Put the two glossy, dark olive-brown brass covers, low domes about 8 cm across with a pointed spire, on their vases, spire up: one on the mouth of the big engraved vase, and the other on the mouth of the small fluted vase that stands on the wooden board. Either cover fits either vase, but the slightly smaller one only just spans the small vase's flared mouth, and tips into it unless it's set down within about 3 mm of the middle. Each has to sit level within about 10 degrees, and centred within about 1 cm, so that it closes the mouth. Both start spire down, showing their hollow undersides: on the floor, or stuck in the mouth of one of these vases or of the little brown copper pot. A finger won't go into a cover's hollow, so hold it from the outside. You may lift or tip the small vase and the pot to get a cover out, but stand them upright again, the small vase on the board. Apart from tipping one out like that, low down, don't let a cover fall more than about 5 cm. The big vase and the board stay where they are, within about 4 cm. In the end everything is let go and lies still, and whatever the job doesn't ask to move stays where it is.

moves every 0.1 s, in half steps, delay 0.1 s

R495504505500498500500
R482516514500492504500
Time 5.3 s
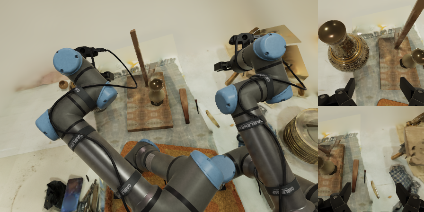C560 R574668391497586551600499508087 L434672380497588548599498510087

R459532531501484508500
R441550547501476512500
R428562557502470516500
R421572560506464517500
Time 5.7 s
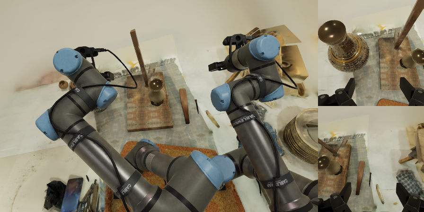C560 R565676398484585550598505521087 L434672380497588548599498510087

R416576558508460519500
R418578554512456519500
R425576545517454520500
R433572532520454520500
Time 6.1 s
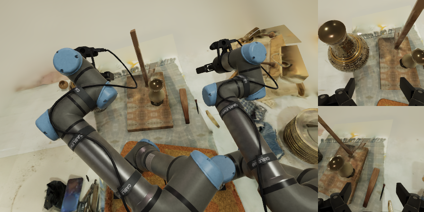C560 R550689408461578549587514547087 L434672380497588548599498510087

R440566519522458519500
R451556508522462517500
R460548499522466516500
R471538493520470512500
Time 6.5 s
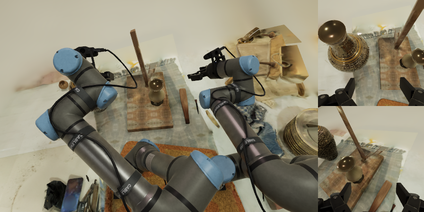C560 R540700410441566547571515569087 L434672380497588548599498510087

R479528492515478510500
R489516493509486507500
R496506497504494503500
hold
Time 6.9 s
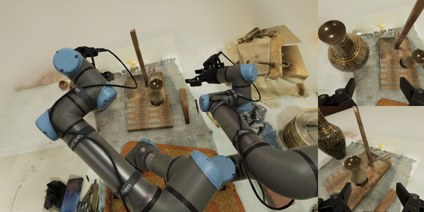C560 R538703409433559544562513577087 L434672380497588548599498510087

hold
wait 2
R495504505
R480514515502492502500
R457530527507484505500
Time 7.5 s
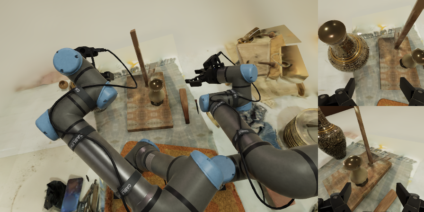C560 R537704410432559544562513577087 L434672380497588548599498510087

R436546536511474511500
R422562536514470514500
R415578530514464514500
R414588520516462516500
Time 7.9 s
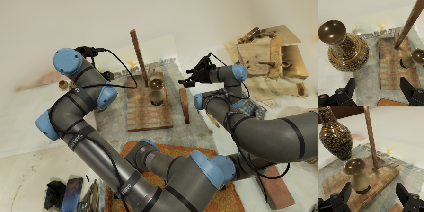C560 R524714416421550535546511588087 L434672380497588548599498510087

R416594508518462516500
R425596493516464518500
R435592480516466516500
R449582474514472514500
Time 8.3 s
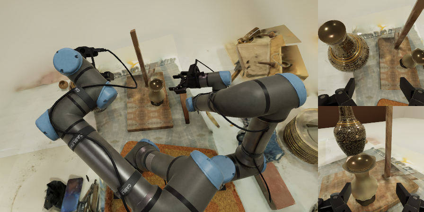C560 R510731415410538520524504597087 L434672380497588548599498510087

R462566472511478511500
R478542481507486507500
R489518491502494504500
R496504498
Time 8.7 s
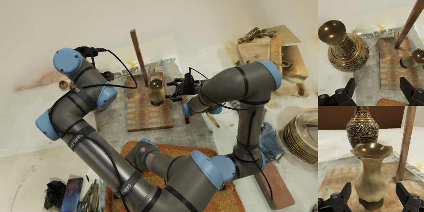C560 R505740412406533513514500599087 L434672380497588548599498510087

hold
hold
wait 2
R488500501
R476500503
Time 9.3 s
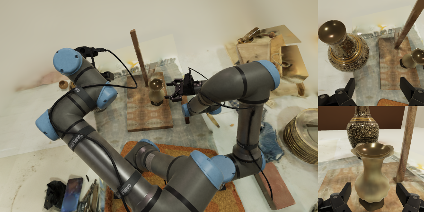C560 R505740412406533513514500599087 L434672380497588548599498510087

R472498503
R472500503
R472500503
R472500503
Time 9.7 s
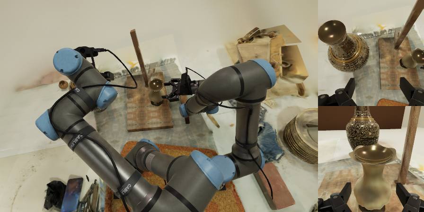C560 R499740412406533513514500599087 L434672380497588548599498510087

R472498505
R472498505
R472500505
R476500503
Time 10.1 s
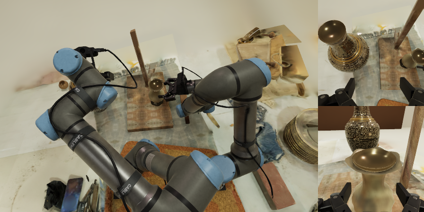C560 R494740413406533513514500599087 L434672380497588548599498510087

R478500503
R482500502
R490500503500498500460
R498500502500498500460
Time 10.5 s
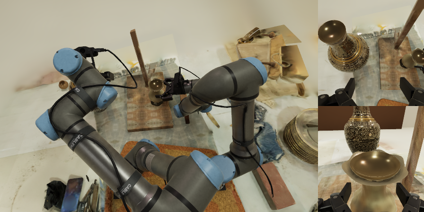C560 R491740413406533513514500599086 L434672380497588548599498510087

R500500500500498500460
R500500500500500500460
R500500500500500500470
R500500500500500500473
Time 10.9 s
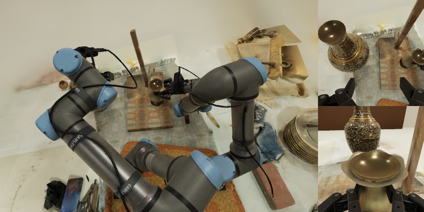C560 R491740413406533512513500599051 L434672380497588548599498510087

R500500500500500500473
R500500500500500500473
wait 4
R500488500
R500476500
R500464500
R500462500
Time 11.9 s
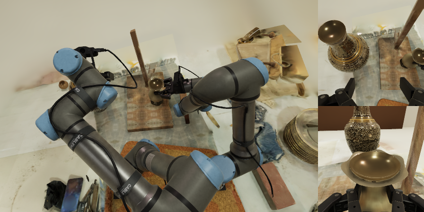C560 R491737413406533512513501599051 L434672380497588548599498510087

R500462500
R500464500
R500476500
R500488500
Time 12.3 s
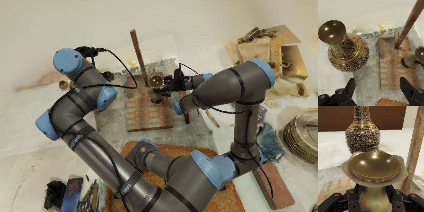C560 R491732413406533512513501599051 L434672380497588548599498510087

hold
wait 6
R505500505
R517500520499506494490
R537502540497514488490
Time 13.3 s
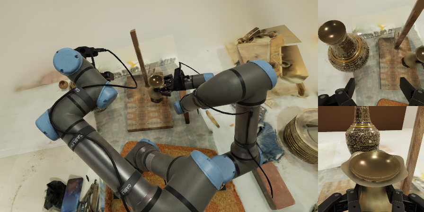C560 R492731414407533513514500599051 L434672380497588548599498510087

R559504555494520481490
R578504563491524477490
R592504562489524475490
R603504556487526473490
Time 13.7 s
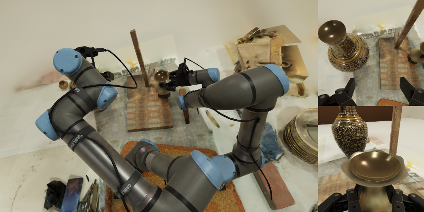C560 R504732425414546523528502596051 L434672380497588548599498510087

R608506546487524471490
R606504532487522473490
R595504517489516477490
R576502509490512483490
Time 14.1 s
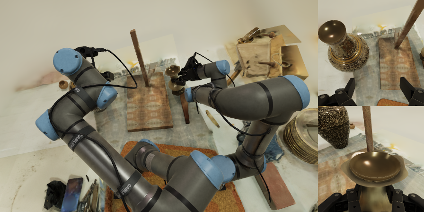C560 R523733431427561530541505591051 L434672380497588548599498510087

R549502502494508487490
R522502501497504494490
R506502499
hold
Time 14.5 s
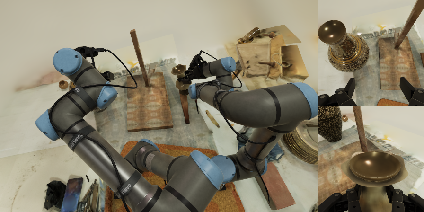C560 R529732432431566531544504590051 L434672380497588548599498510087

hold
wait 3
R518510514497504494490
R564532549490514481490
R629558585481524462490
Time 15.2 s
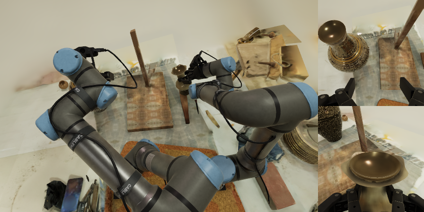C560 R531734433433568531545505589051 L434672380497588548599498510087

R683574601474532449490
R707572584471530445490
R692558556472526451490
R638534528480516466490
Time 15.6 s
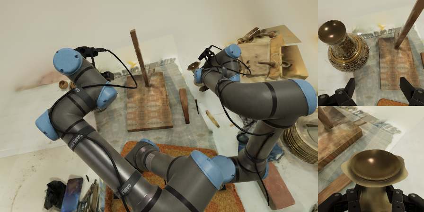C560 R566747450466590526563501578051 L434672380497588548599498510087

R566514510490506483490
R518504502
hold
hold
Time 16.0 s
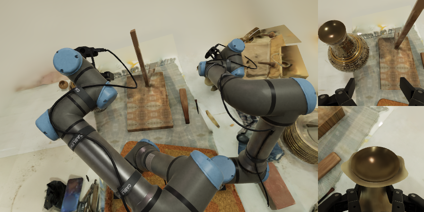C560 R575749451473593523565500576051 L434672380497588548599498510087

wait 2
R500512502493502491490
R502524500486502484490
R502528500482502480490
R502526498484500482490
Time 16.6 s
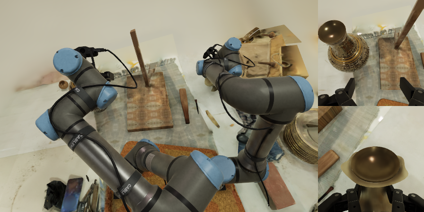C560 R575752451481597517566500575051 L434672380497588548599498510087

R500524500486500484490
R500524500486500486490
R502522500486500486490
R502514500491500489490
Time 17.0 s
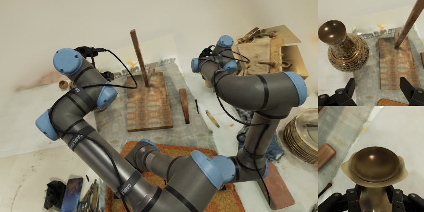C560 R575756451490599508565500576051 L434672380497588548599498510087

R502514498491500489490
R502512498491500491490
R500516500491500489490
R500514500493500489490
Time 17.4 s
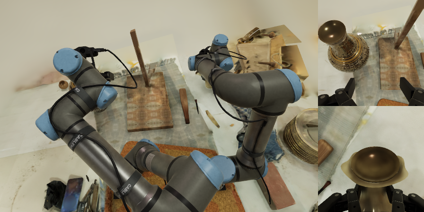C560 R575759450496600503565500576051 L434672380497588548599498510087

R500512500493500491490
R502510498493500491490
R502508500493500493490
R500508498493500493490
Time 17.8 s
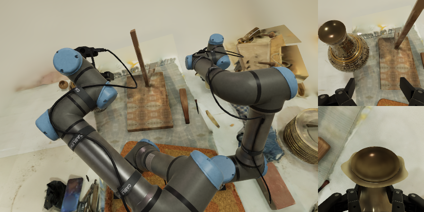C560 R575761450502600498565500576051 L434672380497588548599498510087

R500508500493502495490
R500508498495502495490
R502506500495500495490
R502506500495500495490
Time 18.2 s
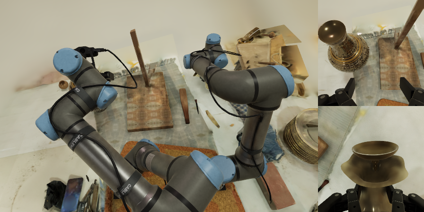C560 R575762450505600495566500575051 L434672380497588548599498510087

R502506500495500495490
R500506500
R500506498496500497490
R500506500495500495490
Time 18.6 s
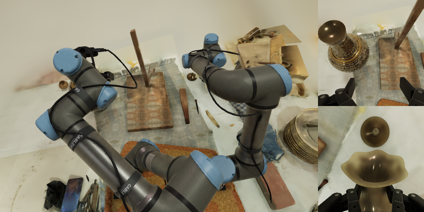C560 R575763450508599493566500576051 L434672380497588548599498510087

R502506498495500495490
R502506500495500495490
R502506498496500497490
R500506500495500495490
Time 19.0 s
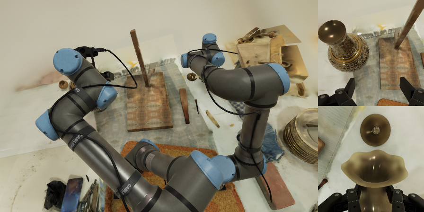C560 R576764450511599490565500576051 L434672380497588548599498510087

R500504498
hold
hold
hold
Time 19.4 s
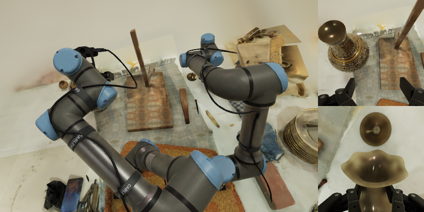C560 R575764450512599489565500576051 L434672380497588548599498510087

hold
R489494495502500504490
R456474487512500517490
R410442470524498535490
R370408453534496552490
R351384433540490562490
R351372417542486565490
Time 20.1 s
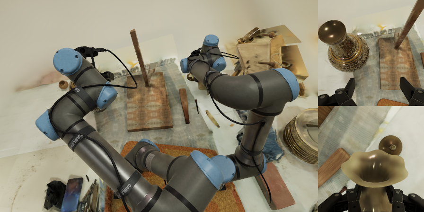C560 R559754444490599504564504577051 L434672380497588548599498510087

R366372407539482560490
R395392414532482549490
R432426438522486532490
R470464469510494517490
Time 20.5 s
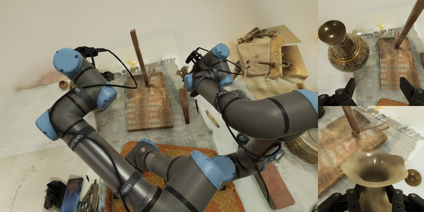C560 R536732428453586523553506585051 L434672380497588548599498510087

R491488491
hold
hold
hold
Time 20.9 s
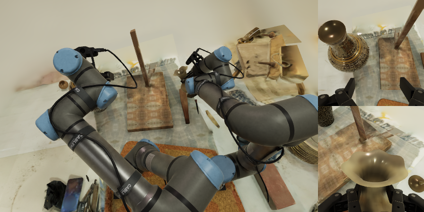C560 R535731427451584524552507585051 L434672380497588548599498510087

R496498502
R485500506505498505490
R465502512507496511490
R448508516510492517490
R433510516509490521490
R423510513511488525490
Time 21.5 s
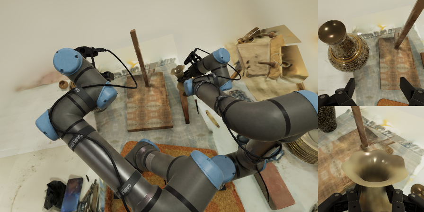C560 R527731429443578526549506587051 L434672380497588548599498510087

R414508506513486529490
R411508498516484530490
R414506488516482532490
R417504478514480533490
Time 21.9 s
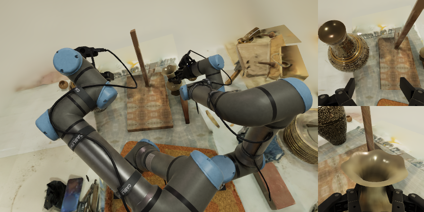C560 R513732430429566527540506591051 L434672380497588548599498510087

R422502467514480533490
R428502456514478531490
R440502449513480529490
R449500448511480525490
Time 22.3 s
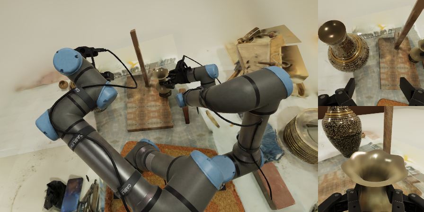C560 R498732423413546521525504597051 L434672380497588548599498510087

R460500448511482521490
R470500453508484517490
R479502460508488513490
R487502473503492508490
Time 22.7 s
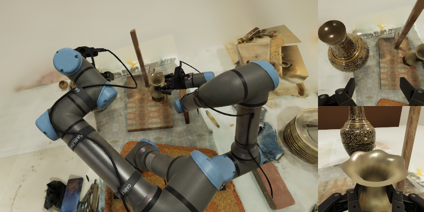C560 R492732415407534514515501599051 L434672380497588548599498510087

R494502487
R500502496
hold
hold
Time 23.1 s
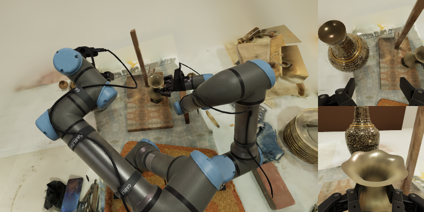C560 R491732413406533513514500599051 L434672380497588548599498510087

hold
R500514500
R500524500
R500530500
R500526498
R500522498
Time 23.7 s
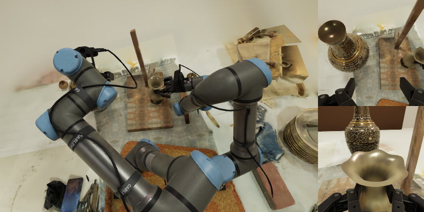C560 R491736413406533513514500599051 L434672380497588548599498510087

R500520500
R500514500
R500512500
R500504500
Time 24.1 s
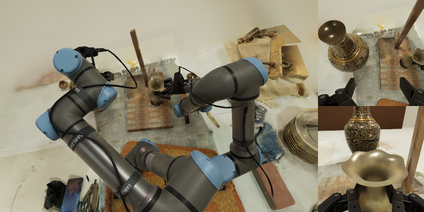C560 R491739413406533513514500599051 L434672380497588548599498510087

hold
R500500500502500502536
R500500500502500502536
R500500500500500500536
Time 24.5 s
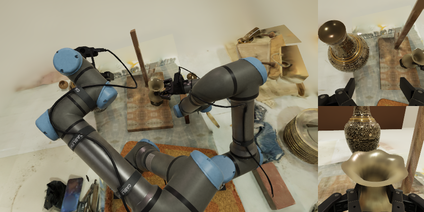C560 R491740413406532513514499599059 L434672380497588548599498510087

R500500502498500500527
R500498502500500500515
hold
hold
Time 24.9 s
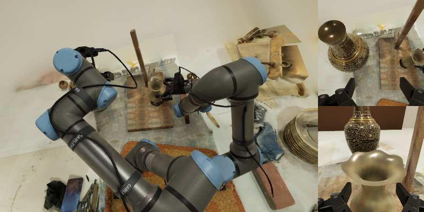C560 R491740413406532513514500599087 L434672380497588548599498510087

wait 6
R508498499
R516498498
R522496497
R520496498
R518496498
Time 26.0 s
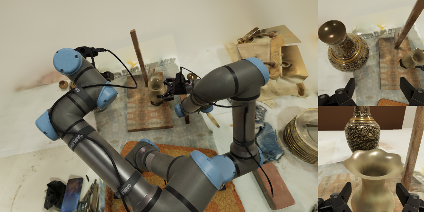C560 R494739413406532513514500599087 L434672380497588548599498510087

R518498498
R516498498
R514498498
R512498499
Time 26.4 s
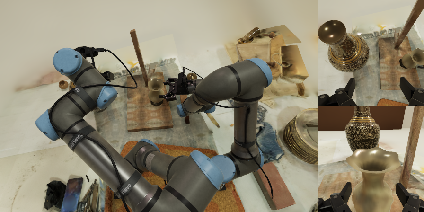C560 R497739412406532513514500599087 L434672380497588548599498510087

R512498499
R510498499
R510496499
R508498499
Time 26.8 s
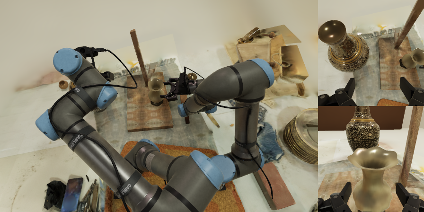C560 R499739412406532513514500599087 L434672380497588548599498510087

R508498499
R506498499
R508498499
R506498499
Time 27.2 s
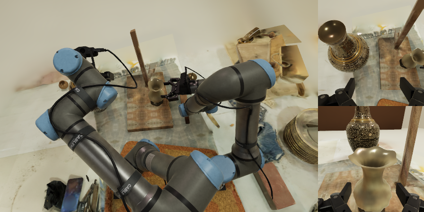C560 R500739412406532513514500599087 L434672380497588548599498510087

R506500499
R506498497
R508498499
R508498499
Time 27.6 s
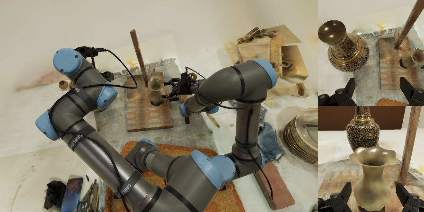C560 R501739412406532513514500599087 L434672380497588548599498510087

R506498499
R506498499
R506498499
R504500500
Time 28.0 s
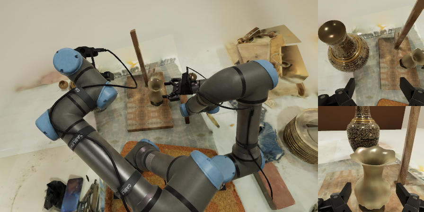C560 R502738412406532513514500599087 L434672380497588548599498510087

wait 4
R505504511500502498500
R522514546497510492500
R547532591494522483500
R576546632491534475500
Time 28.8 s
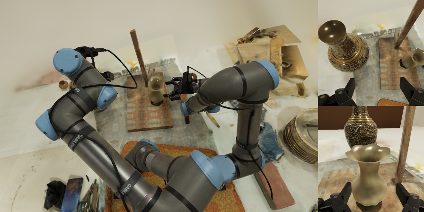C560 R505741418409536517519501598087 L434672380497588548599498510087

R607556654488540469500
R634560663486544465500
R657564654481544462500
R669560635481544460500
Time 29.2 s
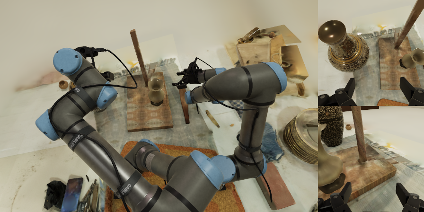C560 R527751446425556535544503590087 L434672380497588548599498510087

R672550610481540462500
R659540584482534468500
R630528557485524476500
R584518532490514485500
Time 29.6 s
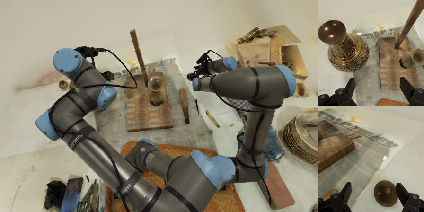C560 R556758463448574542563501577087 L434672380497588548599498510087

R538510514495506493500
R510506503
hold
hold
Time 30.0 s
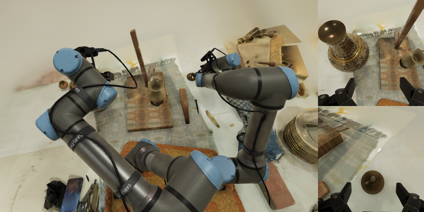C560 R561759465451576542565500576087 L434672380497588548599498510087

hold
L496500502
L489504509504498502500
L476508521509494505500
L466512532515492508500
L456512539519490510500
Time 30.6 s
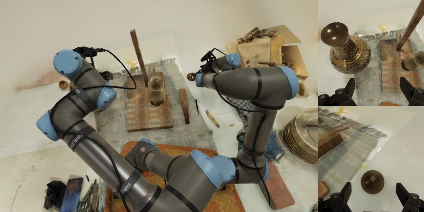C560 R561760465451577542565500576087 L431673383493586551599500513087

L453514542524490511500
L447516543525488511500
L449516542528488513500
L450514538530488513500
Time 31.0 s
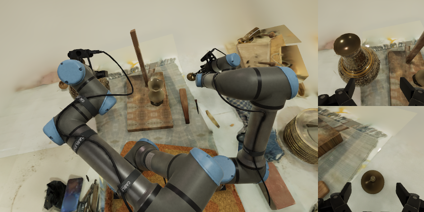C560 R561760465451577542565500576087 L422676391483576563598505520087

L456512533532488514500
L459510527532488514500
L468508522532490514500
L476506515530492515500
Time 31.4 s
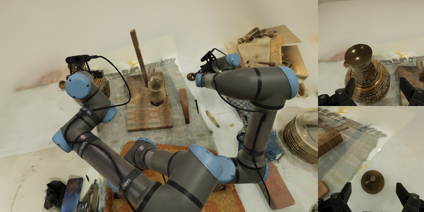C560 R561760465451577542565500576087 L414677396472560575596509528087

L483506508528494513500
L490504503524494511500
L496504500521494510500
L500502500517496508500
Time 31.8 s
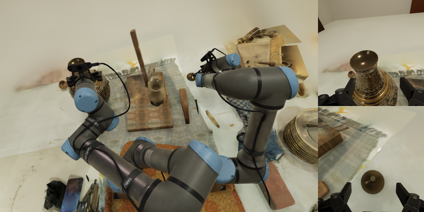C560 R561760465451577542565500576087 L412678397465545582594512533087

L502502498513498507500
L500502498506498503500
hold
hold
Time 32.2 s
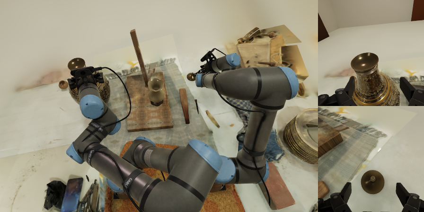C560 R561760465451577542565500576087 L412678397462539584593513535087

hold
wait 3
L498500502502500500500
L493498505506500501500
L483496512510500501500
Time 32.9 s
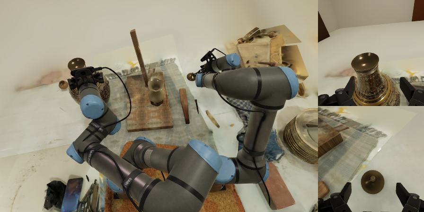C560 R561760465451577542565500576087 L412678397463538585593512535087

L474494515514498500500
L468494520518496500500
L466496520522496501500
L468498520524498501500
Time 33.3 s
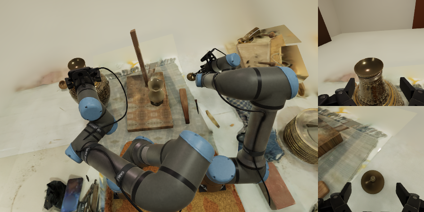C560 R561760465451577542565500576087 L407677401461528588592509538087

L470500516526500501500
L475500511526500501500
L481504506524500501500
L488504503522500501500
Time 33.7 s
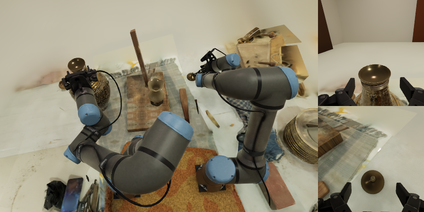C560 R561760465451577542565500576087 L402677403461513591592504539087

L492506501520502502500
L496508498518502502500
L500508496514502502500
L502506496510502501500
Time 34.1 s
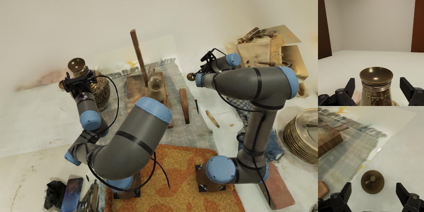C560 R561760465451577542565500576087 L402679403462502592592500538087

L502502498506500501500
hold
hold
hold
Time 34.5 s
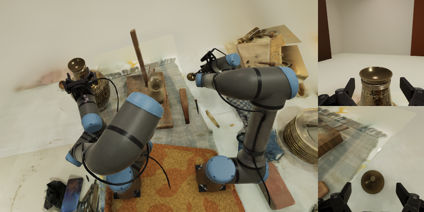C560 R561760465451577542565500576087 L402679403462499592592500538087

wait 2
L495504511
L490506521
L487510530
L490506521
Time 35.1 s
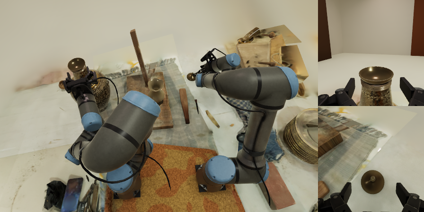C560 R561760465451577542565500576087 L401680406462499592592500538087

L490504521
L489500525
L488500532
L491500523
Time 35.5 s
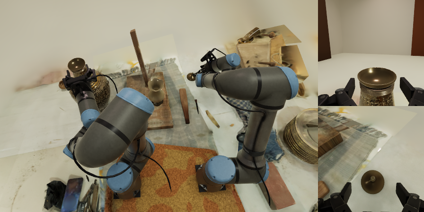C560 R561760465451577542565500576087 L399681410462499592592500538087

L491500523
L489500525
L491500523
L492500519
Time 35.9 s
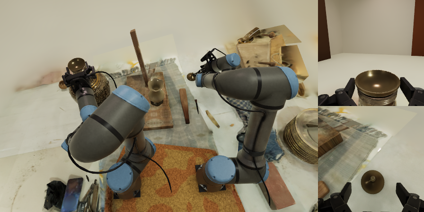C560 R561760465451577542565500576087 L397681414462499592592500538087

L492498517
L494498515
L497500506
L500500500500502500471
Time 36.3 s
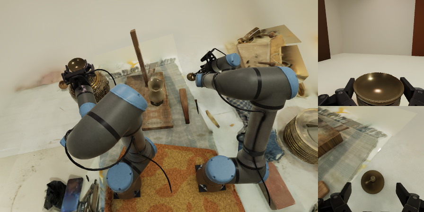C560 R561760465451577542565500576087 L396681416462499592592500538087

L500500500500502500471
L500500500500500500474
L500500500500500500475
L500500500500500500475
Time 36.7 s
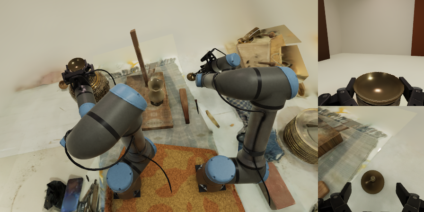C560 R561760465451577542565500576087 L396681416462499592592500538084

L500500500500502500475
hold
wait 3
L500488500
L500476500
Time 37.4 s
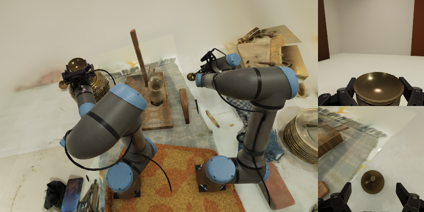C560 R561760465451577542565500576087 L396681416463500593593499537084

L500464500
L500464500
L500464500
L500476500
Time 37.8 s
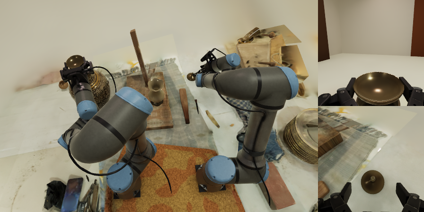C560 R561760465451577542565500576087 L396675416463500593593499537084

L500476500
L500474500
L500462500
L500462500
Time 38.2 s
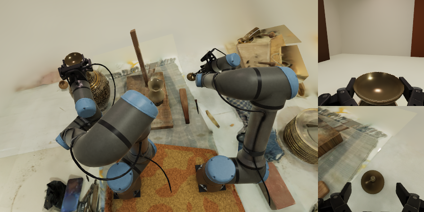C560 R561760465451577542565500576087 L396670416463500593593499537084

L500464500
L500476498
L500488498
hold
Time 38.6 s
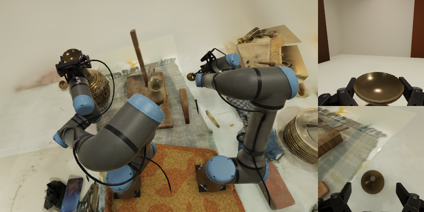C560 R561760465451577542565500576087 L396666416463500593593499537084

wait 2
L504498502
L510498503503502496490
L523498507507504487490
L535496510511508476490
L548500512513510470490
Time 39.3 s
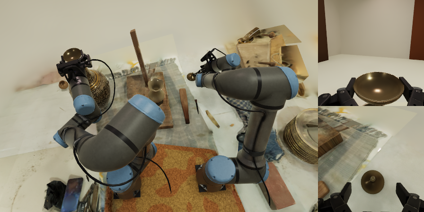C560 R561760465451577542565500576087 L399665417465499593593492535084

L556498513516512464490
L564496515517514460490
L572494514519518453490
L578496513516518450490
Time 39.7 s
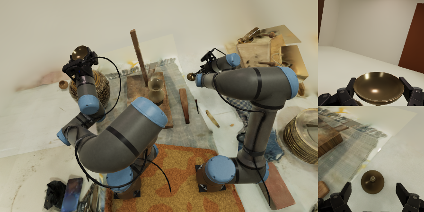C560 R561760465451577542565500576087 L410664420472496596591466525084

L582496510516520448490
L584496510516520446490
L585496506515522444490
L587498506511522442490
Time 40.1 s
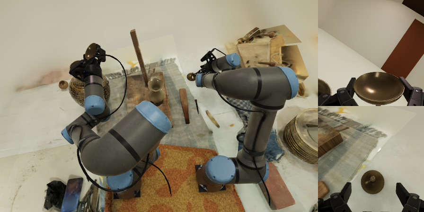C560 R561760465451577542565500576087 L424663421483494598576436510084

L585498502509522444490
L581498500508520447490
L576498499506520449490
L572498497504518451490
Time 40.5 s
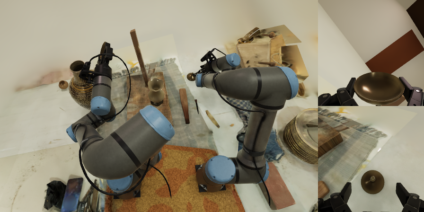C560 R561760465451577542565500576087 L439663422493493600551414497084

L564498496503518457490
L556498495502514464490
L546500495500512470490
L536500496501508478490
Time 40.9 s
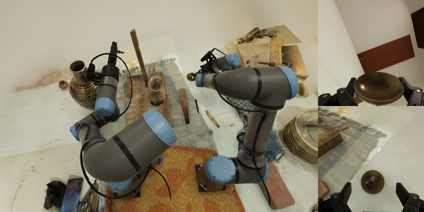C560 R561760465451577542565500576087 L449662421501492600528404492084

L520502498500506486490
L510502499499504494490
L504502500
hold
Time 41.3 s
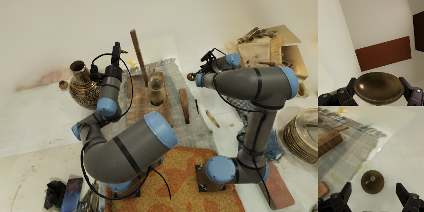C560 R561760465451577542565500576087 L452662421503492600522403492084

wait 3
L502504502500500498490
L506510503499502492490
L511518507498506484490
L517528510497508474490
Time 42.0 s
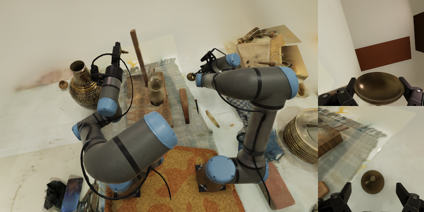C560 R561760465451577542565500576087 L452663421504492600518402492084

L524536511494512468490
L532546512493514461490
L536552514491518455490
L542558513488518447490
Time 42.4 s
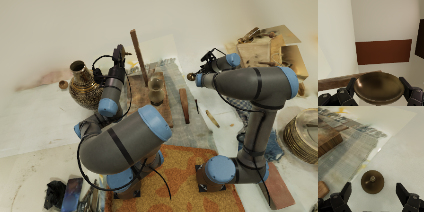C560 R561760465451577542565500576087 L457671423511494599495400495084

L548562512485520443490
L551566508483520442490
L555570508482522438490
L559572503478522436490
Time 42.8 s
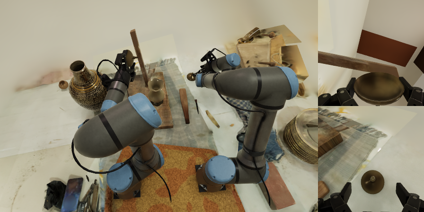C560 R561760465451577542565500576087 L466682425522498598460409507084

L562574499476522434490
L564572494474520437490
L563572490473520439490
L565570488471520441490
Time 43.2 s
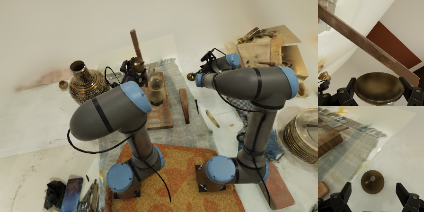C560 R561760465451577542565500576087 L477695424534501594430434526084

L563566484471520443490
L560562483471518445490
L556558479470516449490
L552552478470514455490
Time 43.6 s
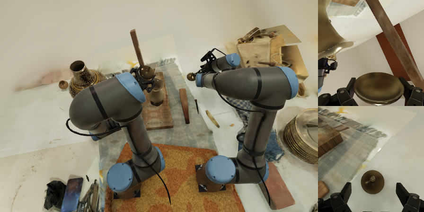C560 R561760465451577542565500576087 L488706421546504589417467544084

L546544478473512461490
L540538481478512466490
L532532484483510472490
L525524487485508480490
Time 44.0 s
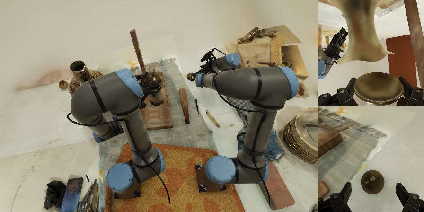C560 R561760465451577542565500576087 L495713418553506584416493554084

L515514492490504487490
L508506497495502495490
L504502500
hold
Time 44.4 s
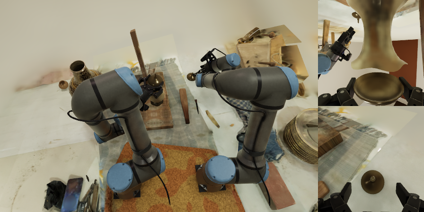C560 R561760465451577542565500576087 L497715417555506583417500555084

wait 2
L500512500
L500520500
L500526500502500500490
L498516500
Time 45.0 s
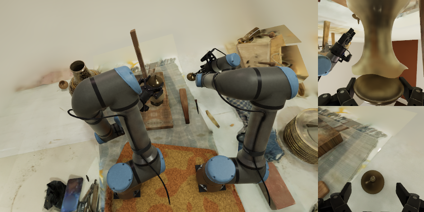C560 R561760465451577542565500576087 L497717417555506583417500555084

L498516500
L500514498
L500516500
L500512500
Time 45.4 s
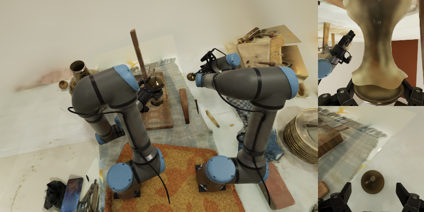C560 R561760465451577542565500576087 L497720417555506583417500555084

L498512500
L500508500
L500504500
L500500500500500500514
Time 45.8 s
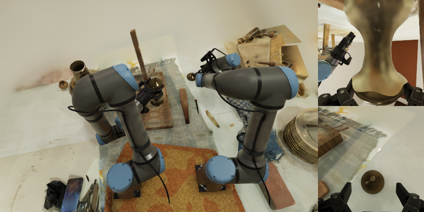C560 R561760465451577542565500576087 L497721417555506583417500555084

hold
hold
hold
hold
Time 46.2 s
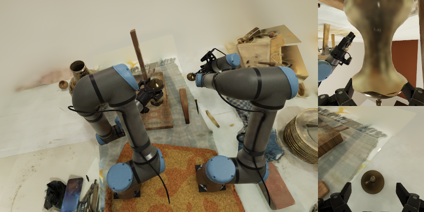C560 R561760465451577542565500576087 L497721417555506583417500555087

hold
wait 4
L495490495
L493480491
L490470487
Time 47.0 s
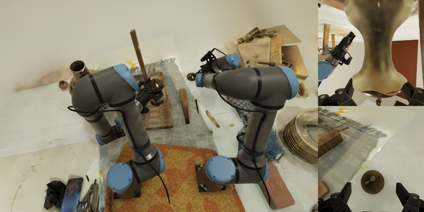C560 R561760465451577542565500576087 L496720416555506583417500555087

L492470487
L495480491
L498490496
hold
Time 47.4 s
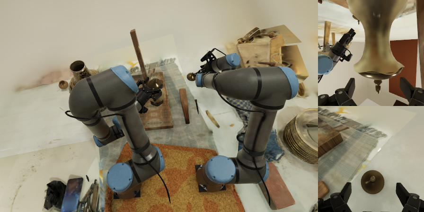C560 R561760465451577542565500576087 L495716414555506583417500555087

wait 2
L494494501500498500500
L482478504500494500500
L464454506498490498500
L446430506498484498500
L436416502496482498500
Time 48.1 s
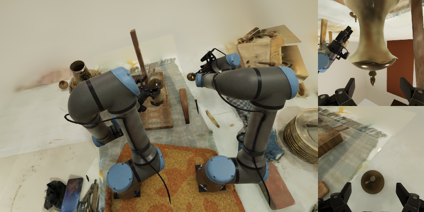C560 R561760465451577542565500576087 L490710415551506586414501551087

L431410494496478498500
L432408486496476497500
L437412477496476497500
L444422472496476497500
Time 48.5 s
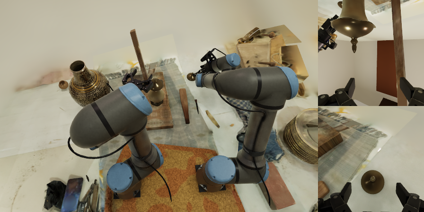C560 R561760465451577542565500576087 L478694413538508592408504538087

L454436469496480498500
L464450470498482498500
L475466475498486498500
L486480484500490498500
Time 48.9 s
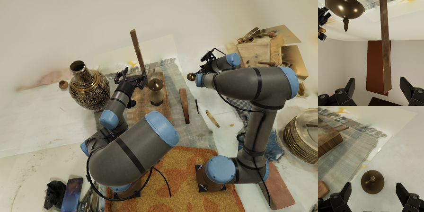C560 R561760465451577542565500576087 L471684408528509596404506527087

L493492493
hold
hold
hold
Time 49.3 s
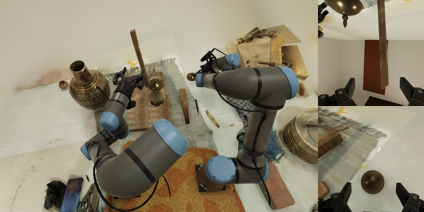C560 R561760465451577542565500576087 L470682407526509596403506525087

hold
R498510502500500500460
R495522505500500500460
R493532507502500500460
R489530509502500500471
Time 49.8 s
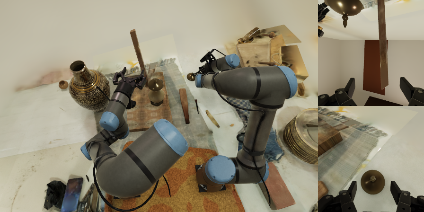C560 R560763465451577542565500576054 L470683407525509596403506525087

R489530511500500500486
R487528512498500500494
R488526514
R485522512
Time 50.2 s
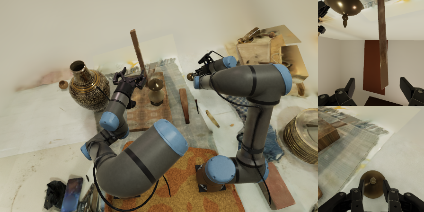C560 R558768467451577542565500576039 L470683407525509596403506525087

R491516509
R493512509
R493512509
R495510507
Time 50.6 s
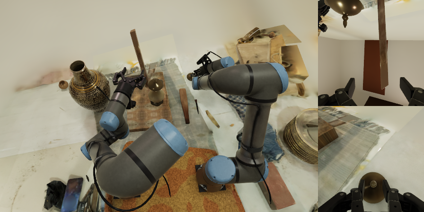C560 R556770468451577542565500576039 L470683407525509596403506525087

R496504502
R500500500502500500460
R500500502502500500460
R500500500500500500462
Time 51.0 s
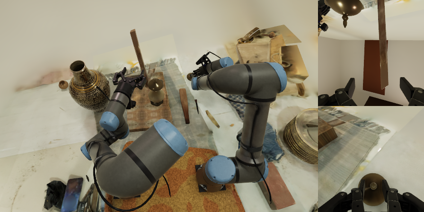C560 R556771469451576542565500576021 L470683407525509596403506525087

R500502500500500500478
R500500500500500500488
R500500500500500500488
R500500500500500500488
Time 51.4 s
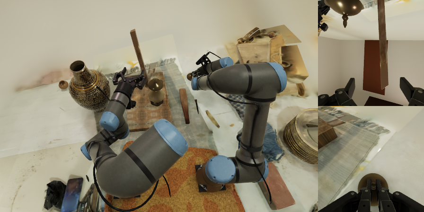C560 R556771469451576542565500576011 L470683407525509596403506525087

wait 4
R500488500
R500476500
R500464500
R500462500
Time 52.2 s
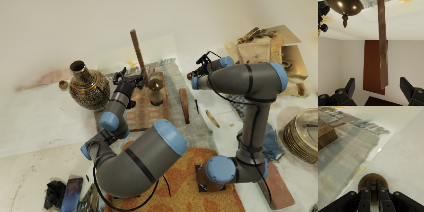C560 R556768469451577542565500576011 L470683407525509596403506525087

R500462502
R500462502
R500474502
R500484502
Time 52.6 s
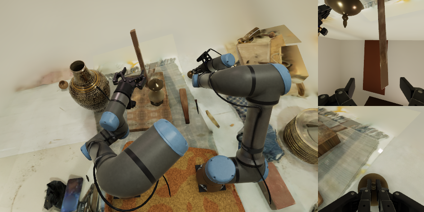C560 R556763468451577542565500576011 L470683407525509596403506525087

R500494502
R500494502
R500494502
R500494502
R500496502
hold
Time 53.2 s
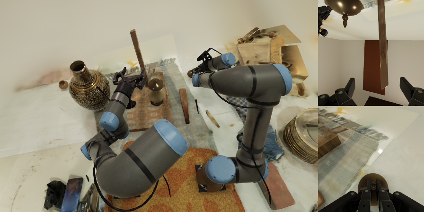C560 R556762469451576542565500576011 L470683407525509596403506525087

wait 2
R491492507
R465472524500496502490
R425442549501490506490
R381408569499482508490
R346374575499476512490
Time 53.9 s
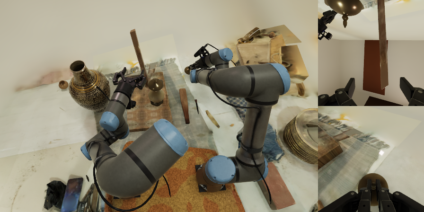C560 R545753476447575540561501579011 L470683407525509596403506525087

R313346571499472512490
R291316557500470516490
R275296535498468514490
R353364514497480510490
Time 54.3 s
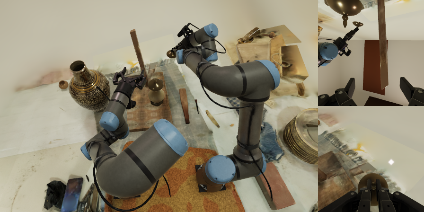C560 R509722487434570528545507589011 L470683407525509596403506525087

R350356494497478510490
R342338473497476512490
R356350477499478510490
R372364459497480508490
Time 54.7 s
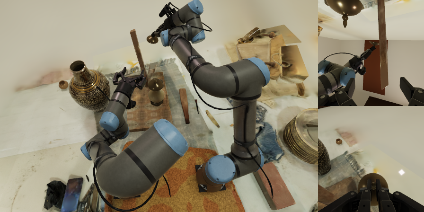C560 R481693484426565517531510595011 L470683407525509596403506525087

R374356442495480509490
R341308416495474513490
R373342416495478511490
R409380428497482506490
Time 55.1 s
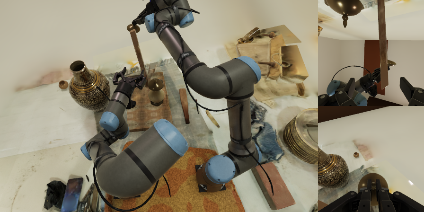C560 R459666472421561506518514597011 L470683407525509596403506525087

R446424452498488504490
R475472479
R493498495
hold
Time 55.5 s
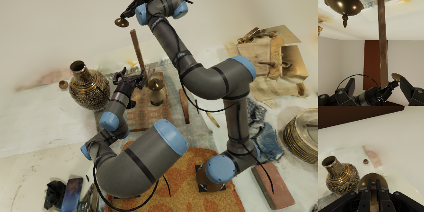C560 R452656467420560502513514598011 L470683407525509596403506525087

R498504500
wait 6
R470506481502494498490
R397520428507474489490
R309538354514450480490
R257552283521428475490
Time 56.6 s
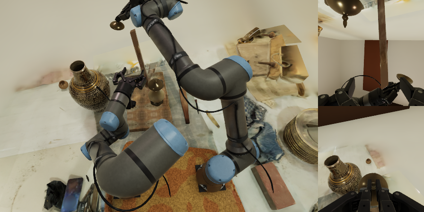C560 R436659455424564493500511599011 L470683407525509596403506525087

R336538342516450484490
R353536330516448484490
R375532334516452486490
R372528322516448486490
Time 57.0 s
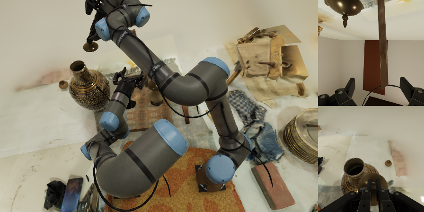C560 R405666421438574475465502594011 L470683407525509596403506525087

R446516416507476493490
R487504479502494498490
hold
hold
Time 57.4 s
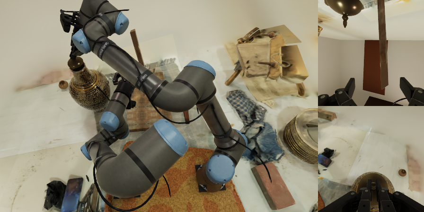C560 R398669410443577471455501589011 L470683407525509596403506525087

R502496502
R502496502
R502496502
R502496502
hold
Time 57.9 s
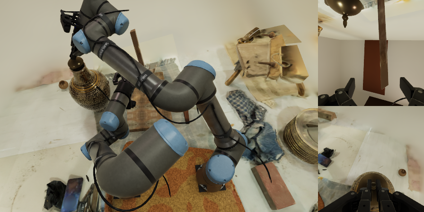C560 R398669411443577471455500590011 L470683407525509596403506525087

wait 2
R498510500
R496522500
R496522500500498502490
R496520498
R498518498
R500520498
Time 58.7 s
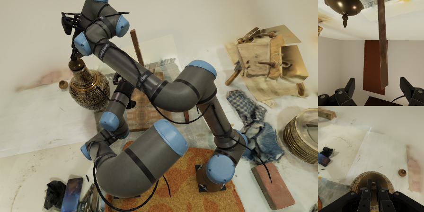C560 R397673411442576471455500589011 L470683407525509596403506525087

R500516498
R500508498
R498504500
R498502498500500500523
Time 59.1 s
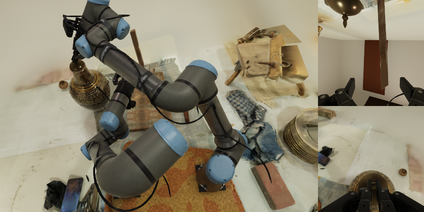C560 R397674411442576471455500589011 L470683407525509596403506525087

R498502498500500500523
R500504498500500498523
R500502500500500498513
hold
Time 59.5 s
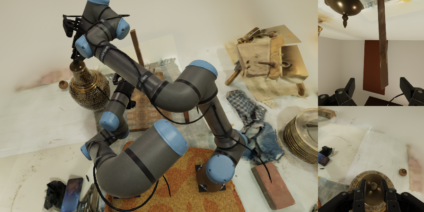C560 R398674411442577471455500589034 L470683407525509596403506525087

R498504500
R498504500
R498504500
hold
hold
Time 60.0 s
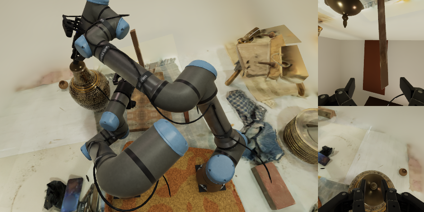C560 R397675411443577471455500589034 L470683407525509596403506525087

hold
R502488502500500500540
R506476503500500500540
R508468503500500500540
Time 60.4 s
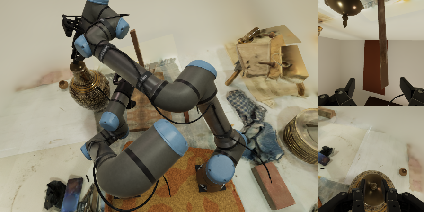C560 R397673411443577471455500589048 L470683407525509596403506525087

R509468505500500500539
R509468505500500500527
R509468505500500502514
R506476503
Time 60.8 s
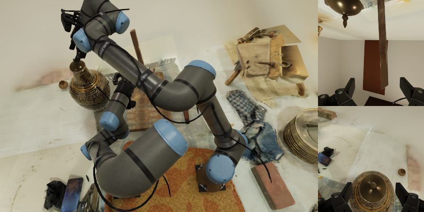C560 R399667411443577471455500589087 L470683407525509596403506525087

R502488502
R502492502
hold
hold
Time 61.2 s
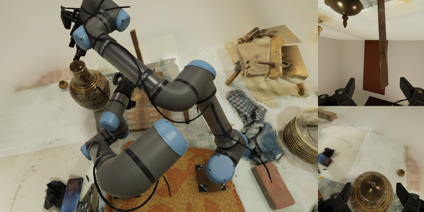C560 R399665412442576471455500589087 L470683407525509596403506525087

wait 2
R517500510
R553500526
R568500532
R549492520
R517494506
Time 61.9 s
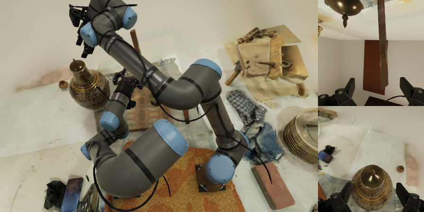C560 R407666416442576471455500589087 L470683407525509596403506525087

R502494498
R500494498
R500494498
R502494500
hold
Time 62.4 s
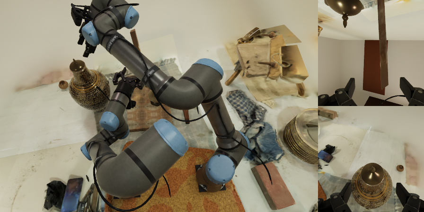C560 R408666416442576471455500589087 L470683407525509596403506525087

hold
hold
hold
hold
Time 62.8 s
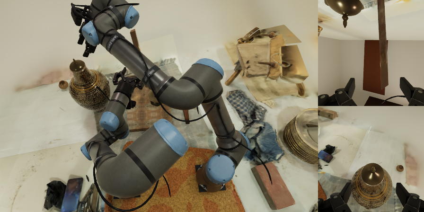C560 R408665416442576471455500589087 L470683407525509596403506525087

hold
hold
hold
hold
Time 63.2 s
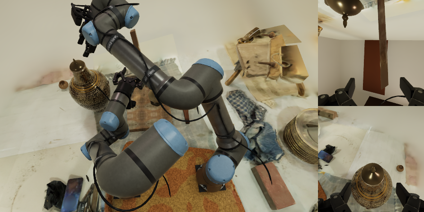C560 R408665416442576471455500589087 L470683407525509596403506525087

hold
hold
hold
hold
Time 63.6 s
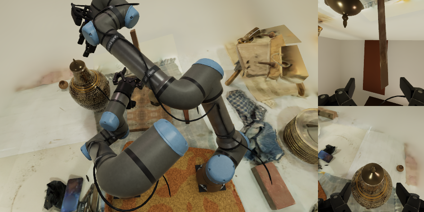C560 R408665416442576471455500589087 L470683407525509596403506525087

hold
hold
hold
hold
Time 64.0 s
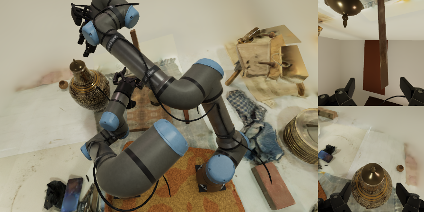C560 R408665416442576471455500589087 L470683407525509596403506525087

done
